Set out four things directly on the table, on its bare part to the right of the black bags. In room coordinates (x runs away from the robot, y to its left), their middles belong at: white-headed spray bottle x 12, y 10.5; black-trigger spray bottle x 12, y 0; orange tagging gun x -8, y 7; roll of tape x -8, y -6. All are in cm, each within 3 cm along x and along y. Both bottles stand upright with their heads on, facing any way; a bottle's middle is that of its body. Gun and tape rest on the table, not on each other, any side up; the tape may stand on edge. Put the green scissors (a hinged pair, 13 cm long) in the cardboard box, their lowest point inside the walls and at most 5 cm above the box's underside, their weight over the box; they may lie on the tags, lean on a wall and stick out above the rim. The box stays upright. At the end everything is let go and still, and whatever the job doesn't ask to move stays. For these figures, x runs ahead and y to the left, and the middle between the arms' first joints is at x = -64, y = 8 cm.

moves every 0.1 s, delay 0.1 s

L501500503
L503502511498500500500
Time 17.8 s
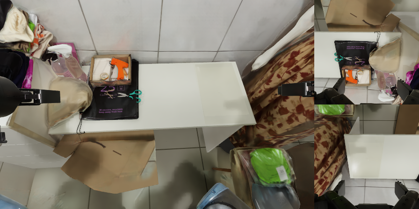C562 R595598315499587550400502495088 L432601308499588548400501496088

L506504525496500500500
L508508539493500500500
L510514551492500501500
L511521561490500501500
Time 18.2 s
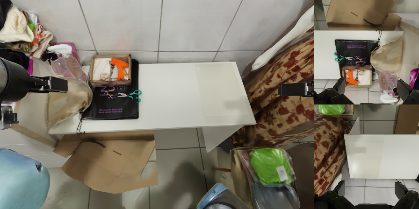C562 R595598315499587550400502495088 L434603317499590543400500496088

L512530569489500500500
L511540575488500500500
L510552578488499500500
L508563579487499500500
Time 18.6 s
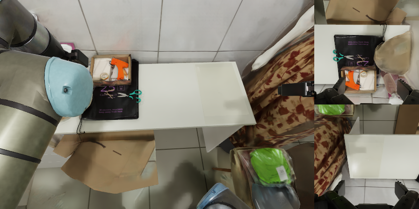C562 R595598315499587550400502495088 L438614342498595530400499496088

L505572576487499499500
L503578571487500499500
L500582563488499499500
L499582554489499499500
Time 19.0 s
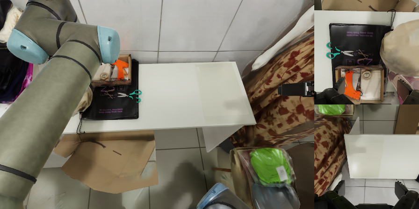C562 R595598315499587550400502495088 L441640369498599514400499495088

L497577544491499499500
L497567534492500499500
L497552524494500499500
L498533514496500499500
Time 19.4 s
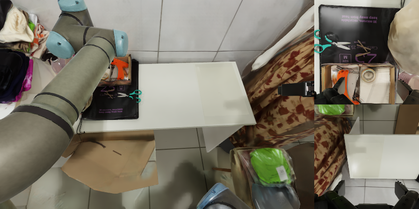C562 R595598315499587550400502495088 L440669386499600501400499495088

L499515505
L499504502
hold
hold
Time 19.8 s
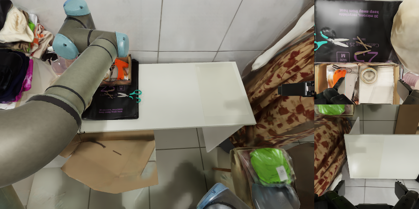C562 R595598315499587550400502495088 L439673387500600500400500494088

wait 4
L500506501500500500468
L501511503500500500468
L501515504500500500470
L501516503500500500488
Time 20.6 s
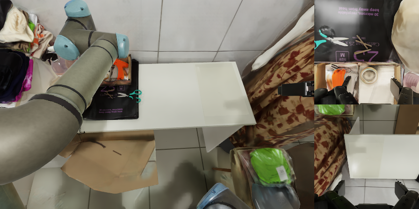C562 R595598315499587550400502495088 L440676388500600500400500494056

L501517502
L500514501
L500513501
L500513500
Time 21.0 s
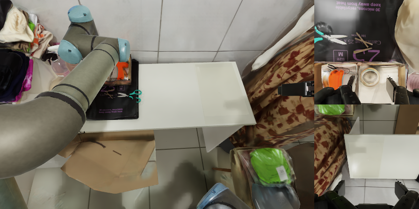C562 R595598315499587550400502495088 L440681389500600500400500494056

L500516500
L500515500
L500515500
L500515499
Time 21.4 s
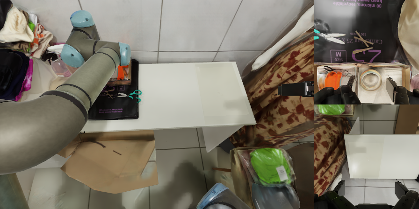C562 R595598315499587550400502495088 L440686389500600500400500494056

L500511499500500500460
L500505500500499500460
L500501500500499500460
L500500500500500500460
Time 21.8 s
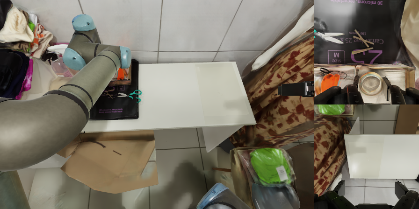C562 R595598315499587550400502495088 L440688389500600500400500494041

L500500500500500500460
L500500500500500500460
hold
hold
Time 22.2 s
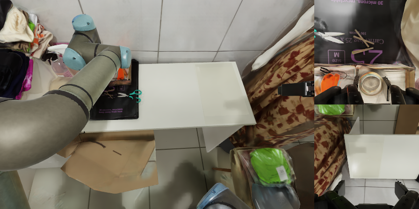C562 R595598315499587550400502495088 L440688389500600500400500494041

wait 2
L501488499
L501477499
L507461495
L514454490
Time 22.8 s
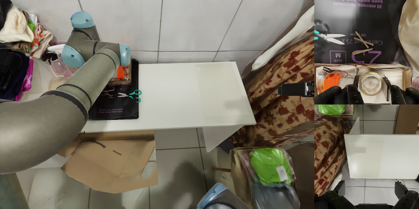C562 R595598315499587550400502495088 L440684388500600500400500494041

L522452484
L524454482
L517472487
L507487494
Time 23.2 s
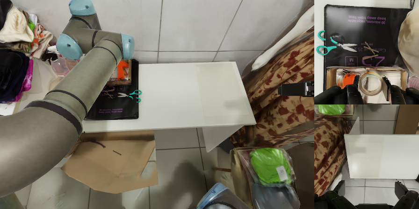C562 R595598315499587550400502495088 L447667382500600500400500494041

hold
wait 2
L514503501
L551514502
L602530499
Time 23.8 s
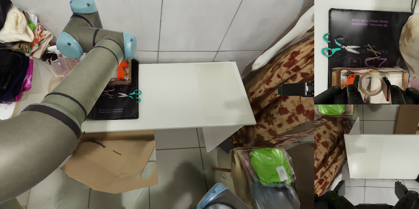C562 R595598315499587550400502495088 L451667382500600500400500494041

L645546489
L603533489
L611536476
L623540462
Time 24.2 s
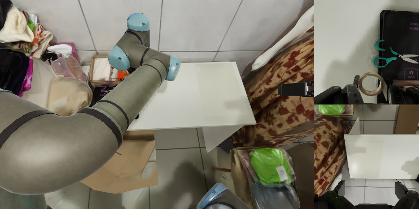C562 R595598315499587550400502495088 L491679379500600500400500494041

L609536464
L592532460
L579528459
L581529456
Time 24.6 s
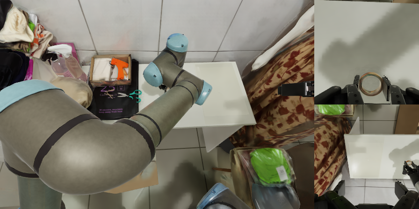C562 R595598315499587550400502495088 L535693363500600500400500494041

L534514479
L508505494
hold
hold
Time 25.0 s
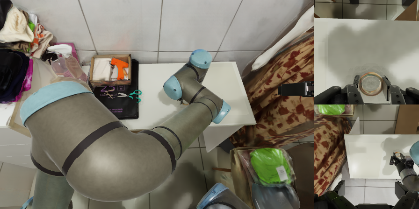C562 R595598315499587550400502495088 L543696357500600500400500494041

hold
L500505500
L500509500
L500512500
L500512500
L500512500
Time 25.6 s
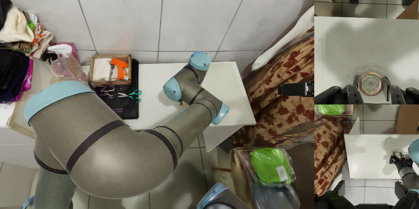C562 R595598315499587550400502495088 L543700357500600500400500494041

L500512500
L500508500500500500514
L500504500500500500513
L500500500500500500513
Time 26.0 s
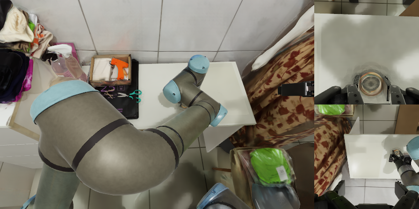C562 R595598315499587550400502495088 L543703357500600500400500494048

L500500500500500500506
hold
hold
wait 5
L499484501501499500525
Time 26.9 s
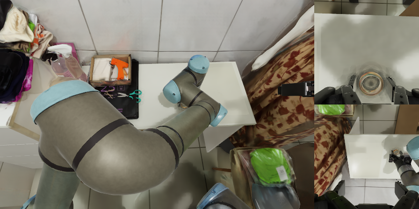C562 R595598315499587550400502495088 L543703357500600500400500494054

L499468501501499500525
L492451504504492503523
L486448506507486505510
L481449508509481507500
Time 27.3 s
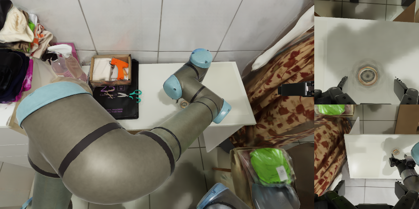C562 R595598315499587550400502495088 L540690358496600504401496485079

L481452508509482507500
L488470505506489505500
L495486502503495502500
L501498500
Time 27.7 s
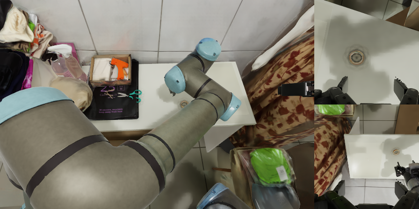C562 R595598315499587550400502495088 L535679360488599511405492469079

L501498500
L500498501
L501498501
hold
hold
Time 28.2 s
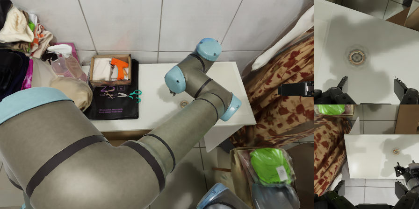C562 R595598315499587550400502495088 L536678360488599511405492469079

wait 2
L480501519503495502500
L428503564509481507500
L358505611517464513500
L386505585513472510500
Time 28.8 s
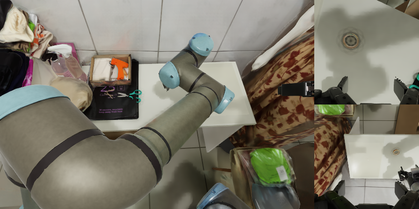C562 R595598315499587550400502495088 L513678380478596517414490449079

L363503578514469512500
L354501565514469513500
L371501555512473512500
L425501525507485507500
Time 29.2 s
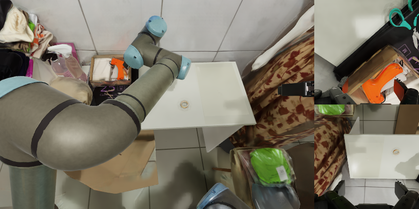C562 R595598315499587550400502495088 L468678404459589521438490422079

L474501508502495503500
L479502506502496502500
L500503500
L501503500
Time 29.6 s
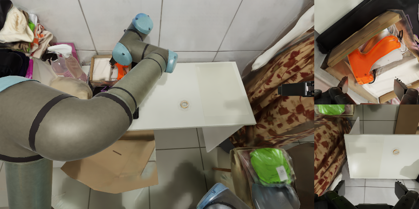C562 R595598315499587550400502495088 L456678408454586521446491417079

hold
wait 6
L497505502
L495510504
L492514505500499500500
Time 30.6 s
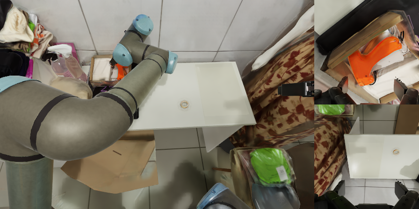C562 R595598315499587550400502495088 L455680409453586521445491417079

L495509503
L494509503
L494510503
L494510503
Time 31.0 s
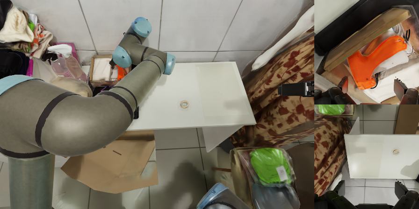C562 R595598315499587550400502495088 L453684410453586521446491416079

L494510502
L494510502
L492512502
L493511502
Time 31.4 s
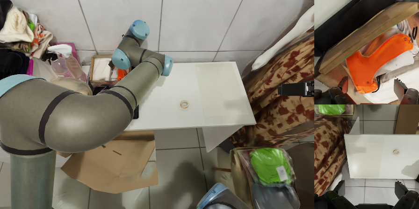C562 R595598315499587550400502495088 L452688411453586521446491416079

L492512502
L493512503
L495508502500499500460
L497503500500499500460
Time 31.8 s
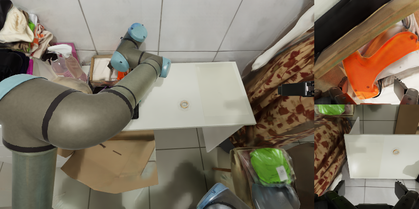C562 R595598315499587550400502495088 L450691412453586521446491416078

L499500500500499500460
L499500499500500500460
L499500499500500500460
L499500500500500500460
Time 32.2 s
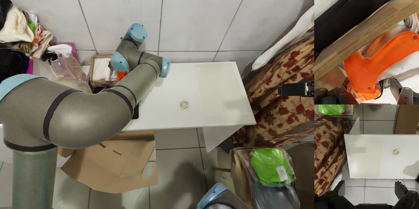C562 R595598315499587550400502495088 L449692412453586521446491416069

hold
hold
hold
hold
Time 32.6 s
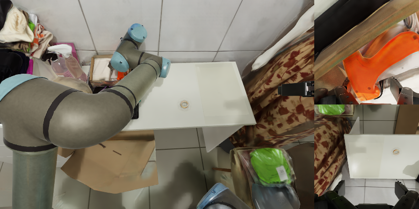C562 R595598315499587550400502495088 L449692412453586521446491416069

L498486499
L498471498
L507454492
L516447488
L529450481
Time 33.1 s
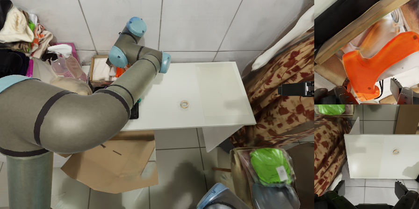C562 R595598315499587550400502495088 L451679409453586520447491416069

L535455478
L526473485
L512487493
L501498500
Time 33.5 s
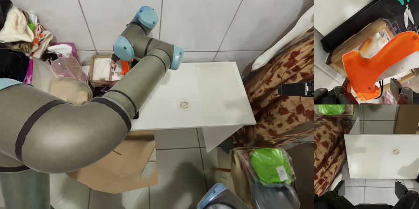C562 R595598315499587550400502495088 L460668404453586520447491416069

hold
L501498500
L501498500
L501498500
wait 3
L506503497
L523512487499498499490
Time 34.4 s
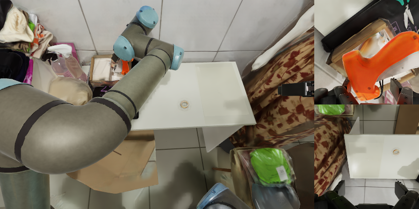C562 R595598315499587550400502495088 L460668404453586521447491416069

L546525472499495498490
L566536456499493498490
L575542444500491499490
L575542436500491500490
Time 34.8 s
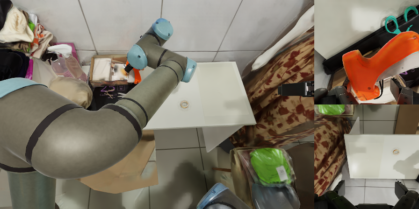C562 R595598315499587550400502495088 L480679390453587517453491412069

L568540433500490500490
L555535436500491501490
L541527447500492501490
L525517465500495502490
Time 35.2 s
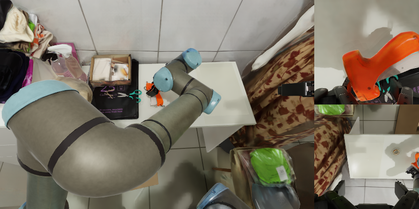C562 R595598315499587550400502495088 L502692367451586511464491407069

L511507484
L502502496
L499502499
hold
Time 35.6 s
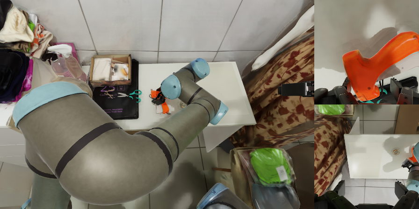C562 R595598315499587550400502495088 L505694363450586510465491407069

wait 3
L500505500
L500510500
L500513500
L500513500
L500513500
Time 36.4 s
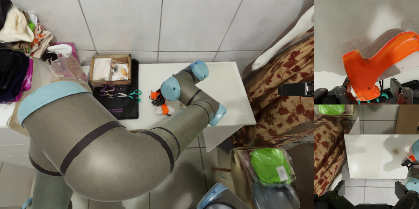C562 R595598315499587550400502495088 L505697363450586510465491407069

L500513500
L500508500500500500514
L500503500500500500513
L500500500500500500513
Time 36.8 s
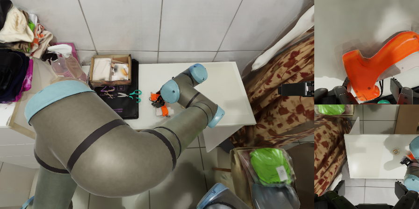C562 R595598315499587550400502495088 L505701363450586510465491407075

L500500500500500500506
hold
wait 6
L501486501
L501472501
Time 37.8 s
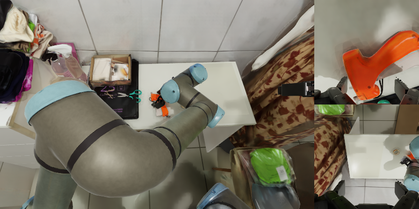C562 R595598315499587550400502495088 L505701363449586510465491407081

L494456502500497493507
L485452502500493488507
L477454502500490483506
L475460502500489483500
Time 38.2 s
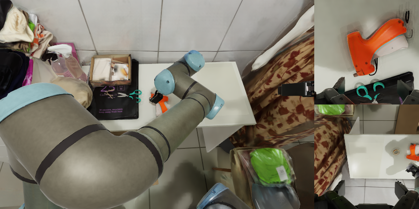C562 R595598315499587550400502495088 L500685363459591506471494404088

L484476502500493489500
L493489501500497495500
hold
hold
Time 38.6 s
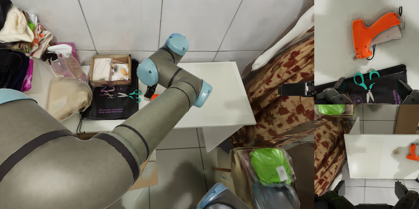C562 R595598315499587550400502495088 L496679364468595504477496403088

hold
hold
L492507502500497495500
L473525508499490485500
L455538512499485477500
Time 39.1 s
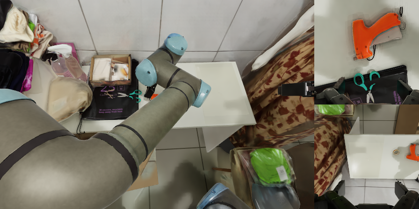C562 R595598315499587550400502495088 L495681364472596503479497402088

L457534511500486478500
L477518505500493489500
L494506501500498497500
hold
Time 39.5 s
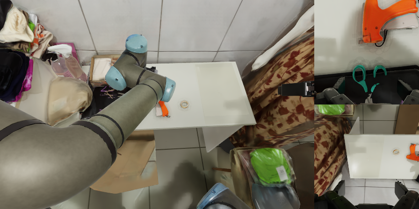C562 R595598315499587550400502495088 L482690368493600501492500400088

hold
hold
hold
L499507500
L497513500500499500500
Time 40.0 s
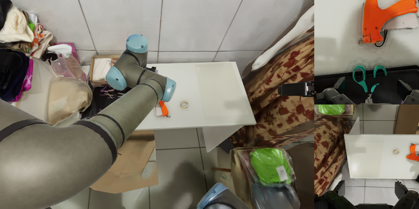C562 R595598315499587550400502495088 L483690368493600501492500400088

L496517500
L497511500
L498511500500499500500
L498512500
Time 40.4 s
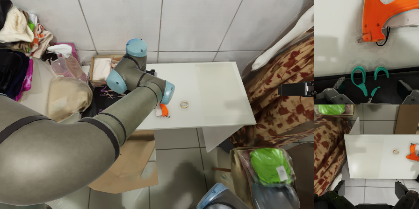C562 R595598315499587550400502495088 L482695368493600501493500400088

L498512500
L498510500
L498511500
L498514499
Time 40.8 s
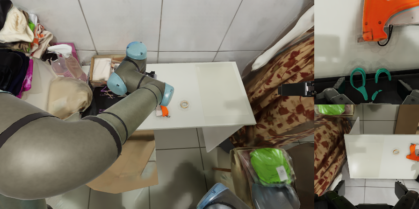C562 R595598315499587550400502495088 L481699368493600501494500400088

L498514500
L499509500500499500460
L499504500500499500460
L499501500500499500460
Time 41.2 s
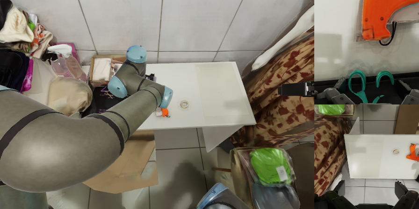C562 R595598315499587550400502495088 L481703368493600501494500400069

L499501500500500500460
L499499498500500500460
L499500499500500500460
L499499498500500500460
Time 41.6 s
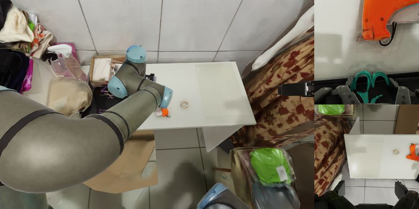C562 R595598315499587550400502495088 L481702367493600501494501400061

hold
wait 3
L499484500
L499468500
L498448503
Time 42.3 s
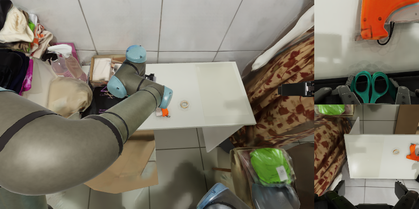C562 R595598315499587550400502495088 L481700367493600500494500400061

L497440506
L491439517500498500490
L486443527500497500490
L488465522
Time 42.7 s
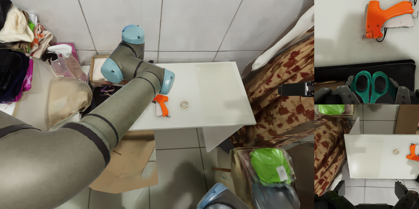C562 R595598315499587550400502495088 L479677372493600500496500400061

L494486509
hold
hold
hold
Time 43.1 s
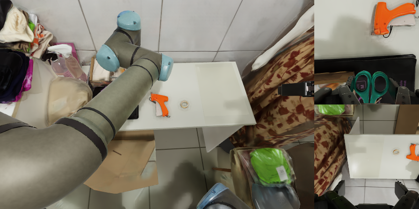C562 R595598315499587550400502495088 L477673374493600500497500400061

hold
L496501509500499500490
L486506531500497500490
L473513557500494500490
L461519571500493500490
L458521566500493500490
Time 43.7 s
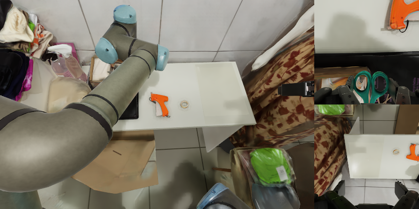C562 R595598315499587550400502495088 L471676388493600500501500400061

L467517545500495500490
L483510521
L495504505
hold
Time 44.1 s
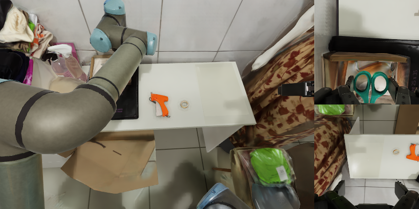C562 R595598315499587550400502495088 L461681402493600500507500400061

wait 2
L499505499500502505490
L499510497500504511490
L500514496500506515490
L500516496500506514490
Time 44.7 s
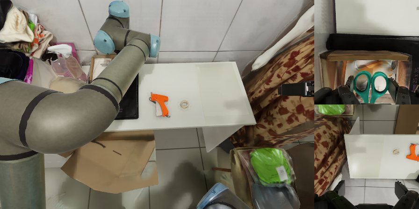C562 R595598315499587550400502495088 L461684402482598501503501400061

L499514497500505512490
L500515498500504509490
L500515498499502506490
L501513499499501503490
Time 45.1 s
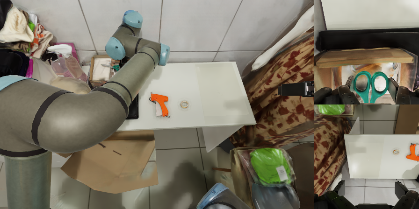C562 R595598315499587550400502495088 L460689401470595502498501400061

L500513499
L501514500
L501511499500500500514
L501505500500500500513
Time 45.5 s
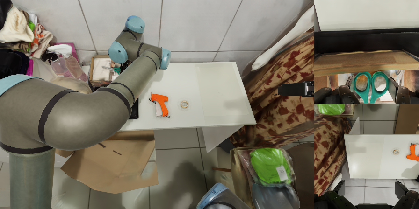C562 R595598315499587550400502495088 L460693401469595501497500400061

L501500500500500500513
L501500500500500500507
hold
hold
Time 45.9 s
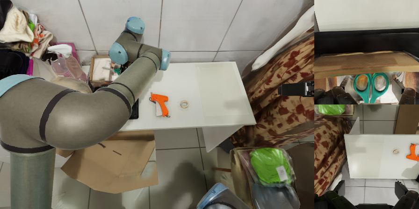C562 R595598315499587550400502495088 L460694401469595501497500400074

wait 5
L500488500
L500476500
L496459499501502504514
L493451498502503508514
L488450495503505513512
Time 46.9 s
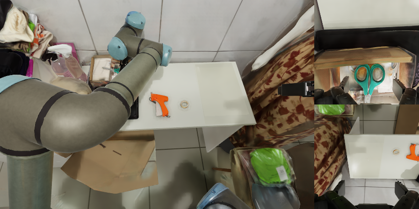C562 R595598315499587550400502495088 L459685400466594501496500400082

L486455495503505514500
L483459493503506516500
L483460493503506516500
L489473495502504511500
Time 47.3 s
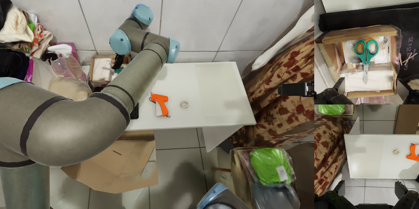C562 R595598315499587550400502495088 L454670398450586507489502401088

L496487498501502504500
hold
hold
hold
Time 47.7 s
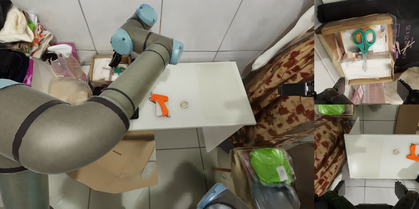C562 R595598315499587550400502495088 L452665397445583510487503401088

hold
hold
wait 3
L491502501500501503500
L469505501502504509500
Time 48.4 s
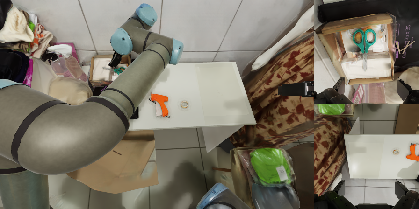C562 R595598315499587550400502495088 L452665398445583510486503401088

L442507498504507518500
L423505492505510524500
L420499485504509527500
L430494481502507524500
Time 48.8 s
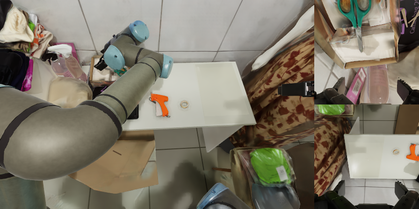C562 R595598315499587550400502495088 L428667395427565521475503403088

L453494483501504517500
L479496491501502508500
L495499498
hold
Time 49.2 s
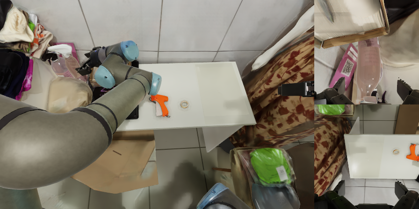C562 R595598315499587550400502495088 L416665391419553524471500404088

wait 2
L496503502
L491506504
L486509505
L490508503
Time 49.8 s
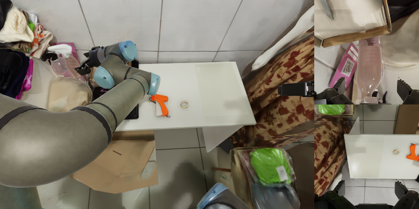C562 R595598315499587550400502495088 L414666392419553525471501404088

L491508503
L490508503
L488509503
L488509504
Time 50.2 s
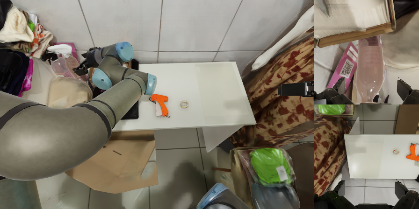C562 R595598315499587550400502495088 L410669394419553525471501404088

L488510504
L491507503
L491507502
L490507503
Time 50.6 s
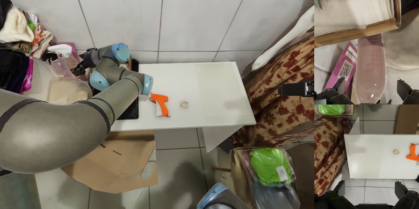C562 R595598315499587550400502495088 L406671395419553525471501404088

L487510504
L487510504
L487510503
L487510503
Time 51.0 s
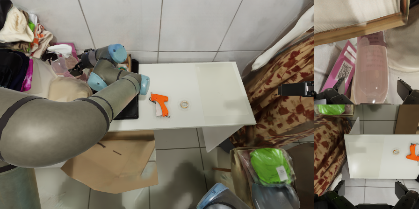C562 R595598315499587550400502495088 L402674396419552525471501404088

L492507502499500500460
L496504501499500500460
L500502500499500500460
L500502500500500500460
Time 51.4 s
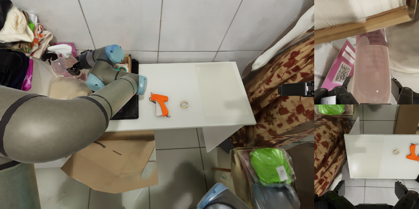C562 R595598315499587550400502495088 L400675397419553525471500404065

L500502500500500500460
L500502500500500500460
L500502500499500500460
hold
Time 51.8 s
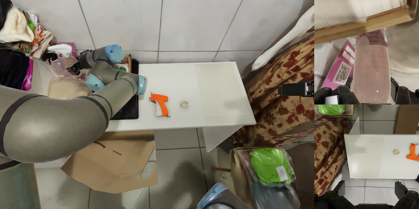C562 R595598315499587550400502495088 L400675397419553525471501404061

hold
hold
hold
L503485499
L506469500
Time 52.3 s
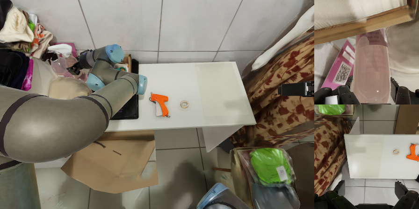C562 R595598315499587550400502495088 L400675397419553524471499404061

L513447500
L518437502
L524433499501502500490
L526435498501504500490
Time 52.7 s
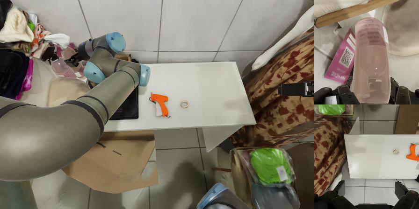C562 R595598315499587550400502495088 L404658396419553524471499404061

L533439495501508500490
L538442495501510500490
L542444494501511500490
L542445494500511500490
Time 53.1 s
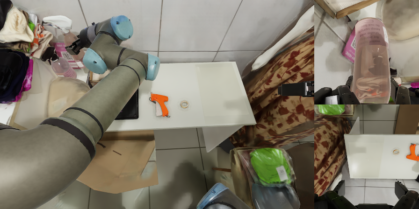C562 R595598315499587550400502495088 L418635395422553533461500408061

L527464496500507500490
L512483498500503500490
L500498500
L500498500
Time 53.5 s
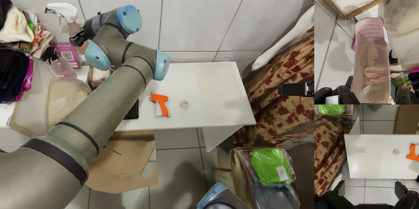C562 R595598315499587550400502495088 L425626393424553538455500411061

L500498500
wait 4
L520508509500503500490
L572533529500512500490
L637565546500522500490
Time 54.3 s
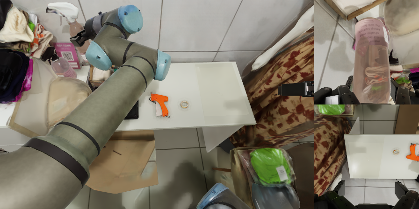C562 R595598315499587550400502495088 L433629397426553541451500413061

L609553533500517500490
L621560523500518500490
L622562513500518500490
L609555510499517500490
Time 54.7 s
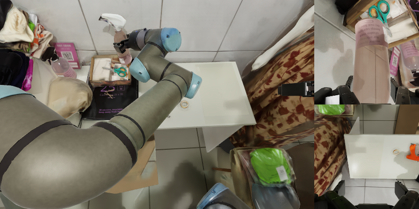C562 R595598315499587550400502495088 L481652408439553559431501428061

L562533501499510500490
L521512499500503500490
L516510499
L500502500
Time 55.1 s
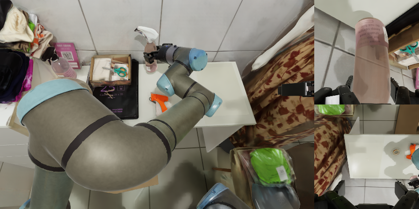C562 R595598315499587550400502495088 L497660408444553564425501434061

L500502500
L500502500
L500503500
L500502500
hold
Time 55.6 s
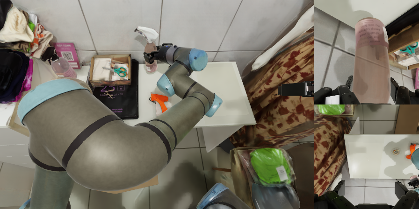C562 R595598315499587550400502495088 L497660408444553564425501434061

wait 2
L500506500
L500512500
L499514500
L499515500
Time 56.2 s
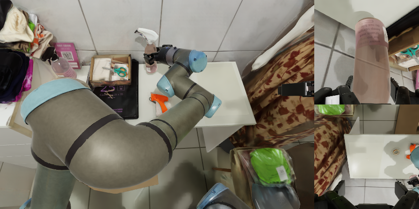C562 R595598315499587550400502495088 L497663408444553564425501434061

L499515500
L500515500
L500514500
L500515500
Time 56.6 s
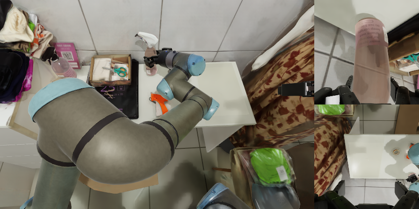C562 R595598315499587550400502495088 L497668408444553564425501434061

L499514499
L499514499
L500515500
L500514500
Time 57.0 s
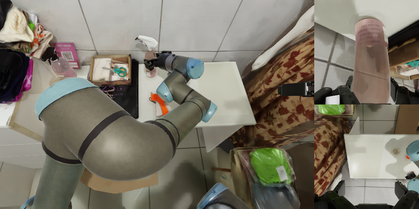C562 R595598315499587550400502495088 L497673408444553564425501434061

L500509500499500500522
L500503500500500500522
L500501500500500500522
L499500500500500500514
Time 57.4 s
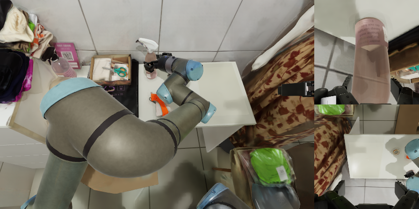C562 R595598315499587550400502495088 L497675408444553564425501434081

hold
hold
hold
hold
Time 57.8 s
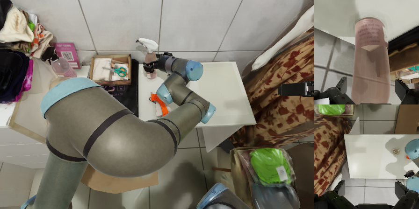C562 R595598315499587550400502495088 L496675408444553564425500434082

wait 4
L510491489
L520482478
L525469464500499500466
L522464458501497501466
L505458453501492501468
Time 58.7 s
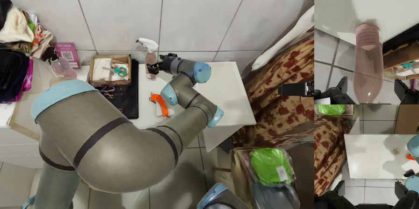C562 R595598315499587550400502495088 L503666397443553563426500433063

L491457452501488501485
L479456452501486501500
L480457452502486501500
L480457452502487501500
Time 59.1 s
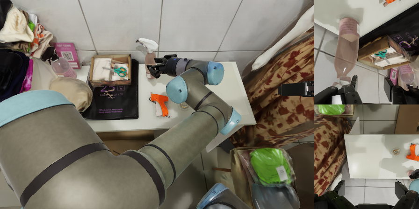C562 R595598315499587550400502495088 L498651380432551553438499422048

L480457452502486501500
L487472470501491500500
L496488488501496500500
hold
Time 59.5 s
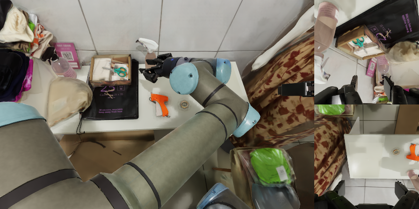C562 R595598315499587550400502495088 L493640368426550545448501415048

hold
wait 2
L492502506500499500500
L469506522500494501500
L434513543500487502500
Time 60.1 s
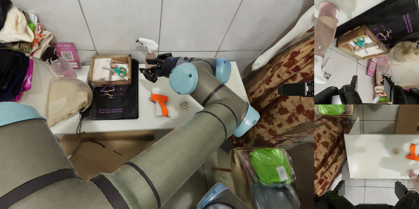C562 R595598315499587550400502495088 L491640369426550545449501414048

L400520558501481503500
L371527561501477503500
L351531554501475504500
L399521532501484503500
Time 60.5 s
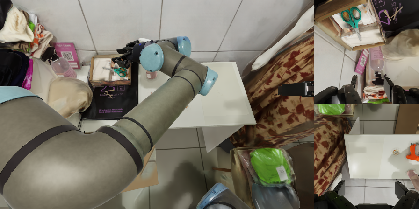C562 R595598315499587550400502495088 L447649391414546523474500403048

L399521521501485503500
L395523514500485502500
L373527512500482503500
L418519504500488502500
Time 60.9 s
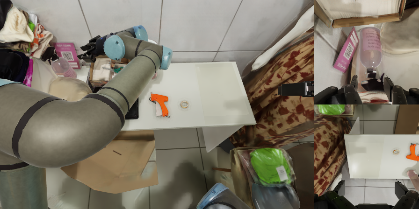C562 R595598315499587550400502495088 L407657398410543505494500400048

L463509501500495501500
L491502501
L499501500
hold
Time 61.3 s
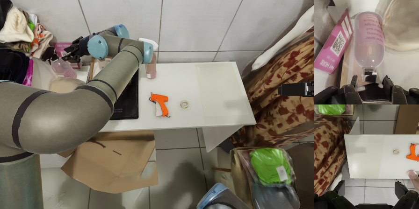C562 R595598315499587550400502495088 L398659398409542501499500400048

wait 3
L494502500
L489504500
L486506500
L486507500
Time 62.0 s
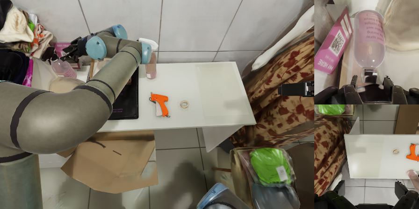C562 R595598315499587550400502495088 L395660398409542501499500400048

L486508500
L489507500
L489507500
L488507500
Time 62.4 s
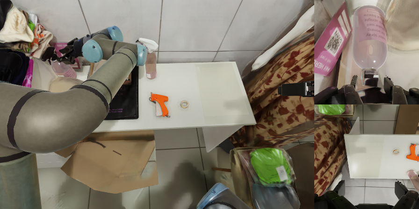C562 R595598315499587550400502495088 L391662398409542501499500400048

L486508500
L487508500
L487508500
L487508500
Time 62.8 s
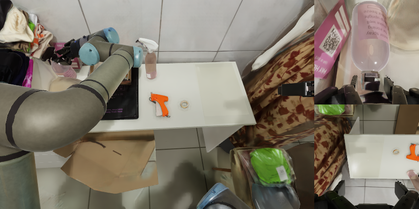C562 R595598315499587550400502495088 L386664398409542501499500400048

L487508500
L488509500
L492506500500500500460
L497504500500500500460
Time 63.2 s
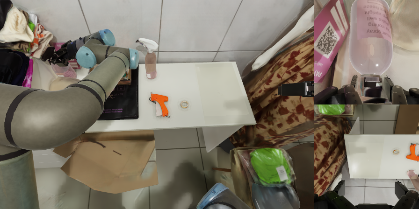C562 R595598315499587550400502495088 L382666398409542501499500400047

L499502500500500500460
L500502500499500500464
L500502500499500500464
L500502500499500500464
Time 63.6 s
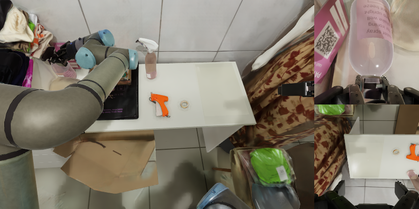C562 R595598315499587550400502495088 L381666398409542501499500400036

hold
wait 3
L505499500
L511496500
L515493500
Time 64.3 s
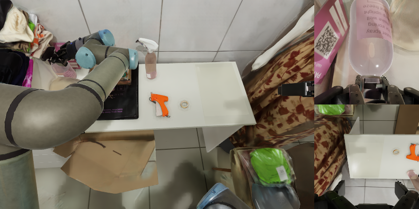C562 R595598315499587550400502495088 L383666398409542501499500400036

L516491501
L515489501
L514491501
L524475500
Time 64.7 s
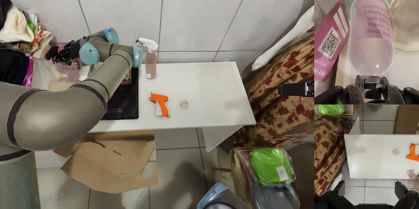C562 R595598315499587550400502495088 L388664398409542501499499400036

L534459499
L540443497
L535441495501501500490
L534442486501506500490
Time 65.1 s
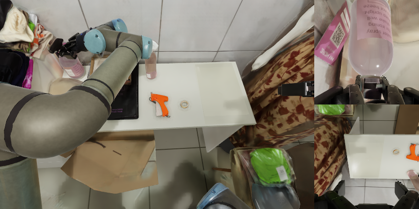C562 R595598315499587550400502495088 L399651397409542501499499400036

L536446479501510500490
L538452470500515500490
L538454467501516500490
L538456464500518500490
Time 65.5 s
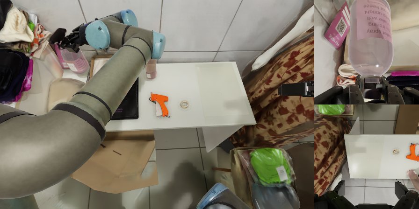C562 R595598315499587550400502495088 L413630387411542515483500401036

L538456464501518500490
L524472478500511500490
L510487490501505500490
L500498501
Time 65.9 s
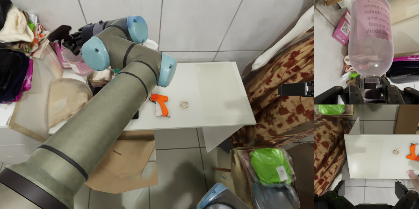C562 R595598315499587550400502495088 L423619378414542529468500405036

hold
L500497500
L500497500
L500498500
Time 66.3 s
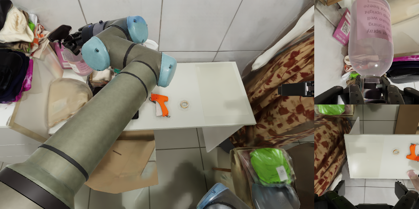C562 R595598315499587550400502495088 L422620378414542529468500405036

hold
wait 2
L513503503500502500490
L548514511500507500490
L597528517500515501490
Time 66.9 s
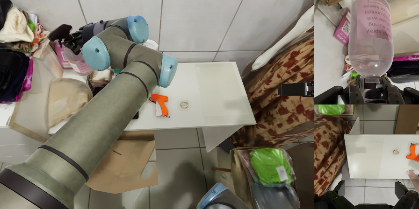C562 R595598315499587550400502495088 L425620379415542531466501406036

L640542515500522501490
L600530507499516500490
L610533497499517500490
L623538486499519500490
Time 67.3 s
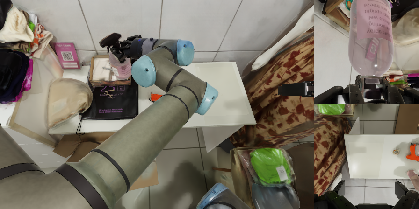C562 R595598315499587550400502495088 L466631383424542549446500416036

L611534486500517500490
L594530480500514500490
L582527477500513500490
L585528475500513500490
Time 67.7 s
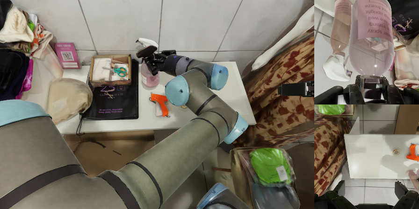C562 R595598315499587550400502495088 L509643375437542565429501430036

L536514487499506501490
L509505497
hold
hold
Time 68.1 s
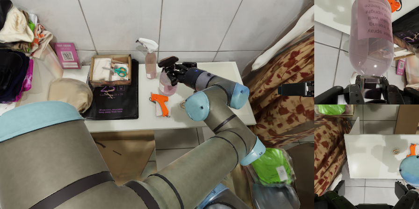C562 R595598315499587550400502495088 L518646372440542568425500434036

L499503500
L499503500
L499502500
hold
hold
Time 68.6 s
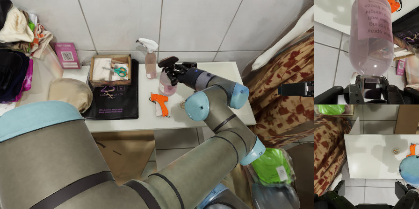C562 R595598315499587550400502495088 L518647372440542568425500434036

L502502504
L507507518500501499490
L513513536500502499490
L515518552500503499490
L513522561500504500490
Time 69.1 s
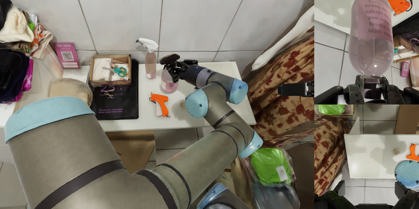C562 R595598315499587550400502495088 L521650380441543569424500435036

L509524563500504500490
L504524558500503501490
L500519547501502501490
L498513531
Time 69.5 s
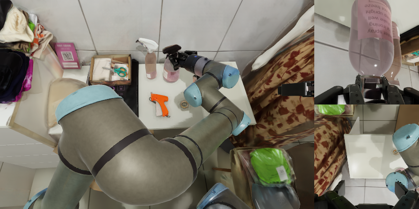C562 R595598315499587550400502495088 L524659404444543571421500439036

L498505514
L500501504
hold
hold
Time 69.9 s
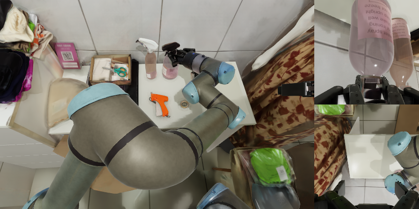C562 R595598315499587550400502495088 L524661407445542572421500439036

hold
L500504501
L500510503
L500515504
L500515505
L500509503500501500514
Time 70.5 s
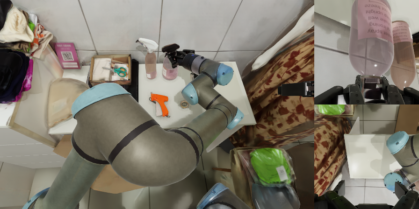C562 R595598315499587550400502495088 L524665408445542572421500439036

L500504501500501500513
L500501499500500500513
L500500500500500500506
hold
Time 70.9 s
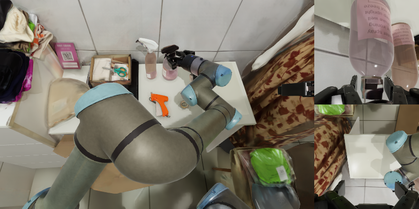C562 R595598315499587550400502495088 L524666409445542572420500439049

hold
hold
hold
hold
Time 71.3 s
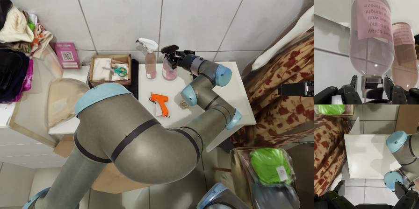C562 R595598315499587550400502495088 L524666409445542572420500440049

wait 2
L503498495
L506495491
L509492488
L509491489
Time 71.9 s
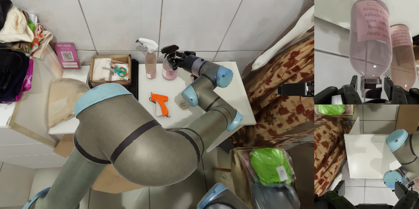C562 R595598315499587550400502495088 L525665406445542572420500440049

L509491489500500500539
L509490488500500500539
L509489488500500499537
L509490488500500499524
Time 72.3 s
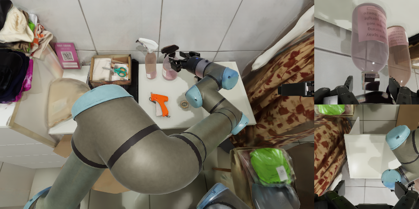C562 R595598315499587550400502495088 L528663402445542572420500440077

L509490489500500500510
L509490488
L507492492
L507480485
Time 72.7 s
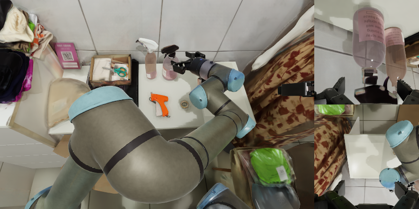C562 R595598315499587550400502495088 L531660398445542572420499440088

L508469477
L509456469
L508457470
L505471482
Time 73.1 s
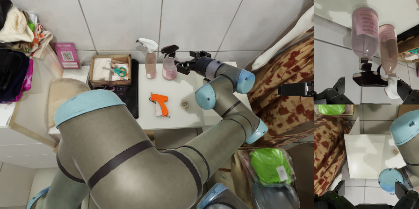C562 R595598315499587550400502495088 L534648389445542572420499439088

L503487492
hold
hold
hold
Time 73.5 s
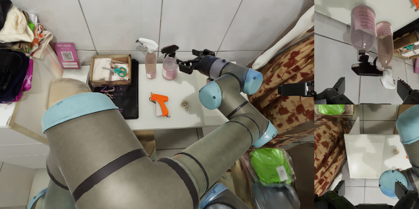C562 R595598315499587550400502495088 L534645387445542572420499440088

hold
hold
hold
hold
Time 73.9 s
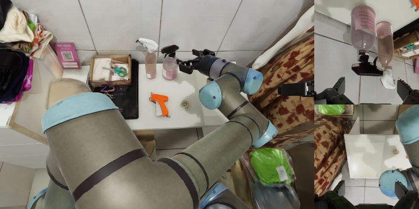C562 R595598315499587550400502495088 L534645387445542572420500440088

hold
hold
hold
hold
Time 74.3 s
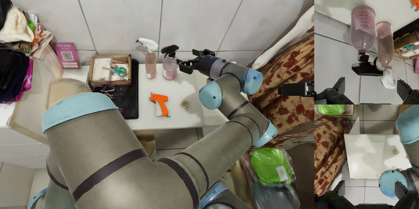C562 R595598315499587550400502495088 L534644387445542572420500440088

hold
hold
hold
hold
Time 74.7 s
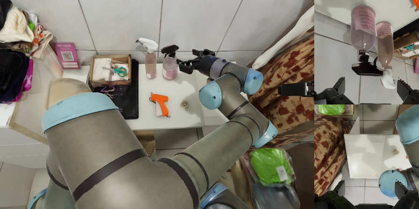C562 R595598315499587550400502495088 L534644387445542572420500440088

done
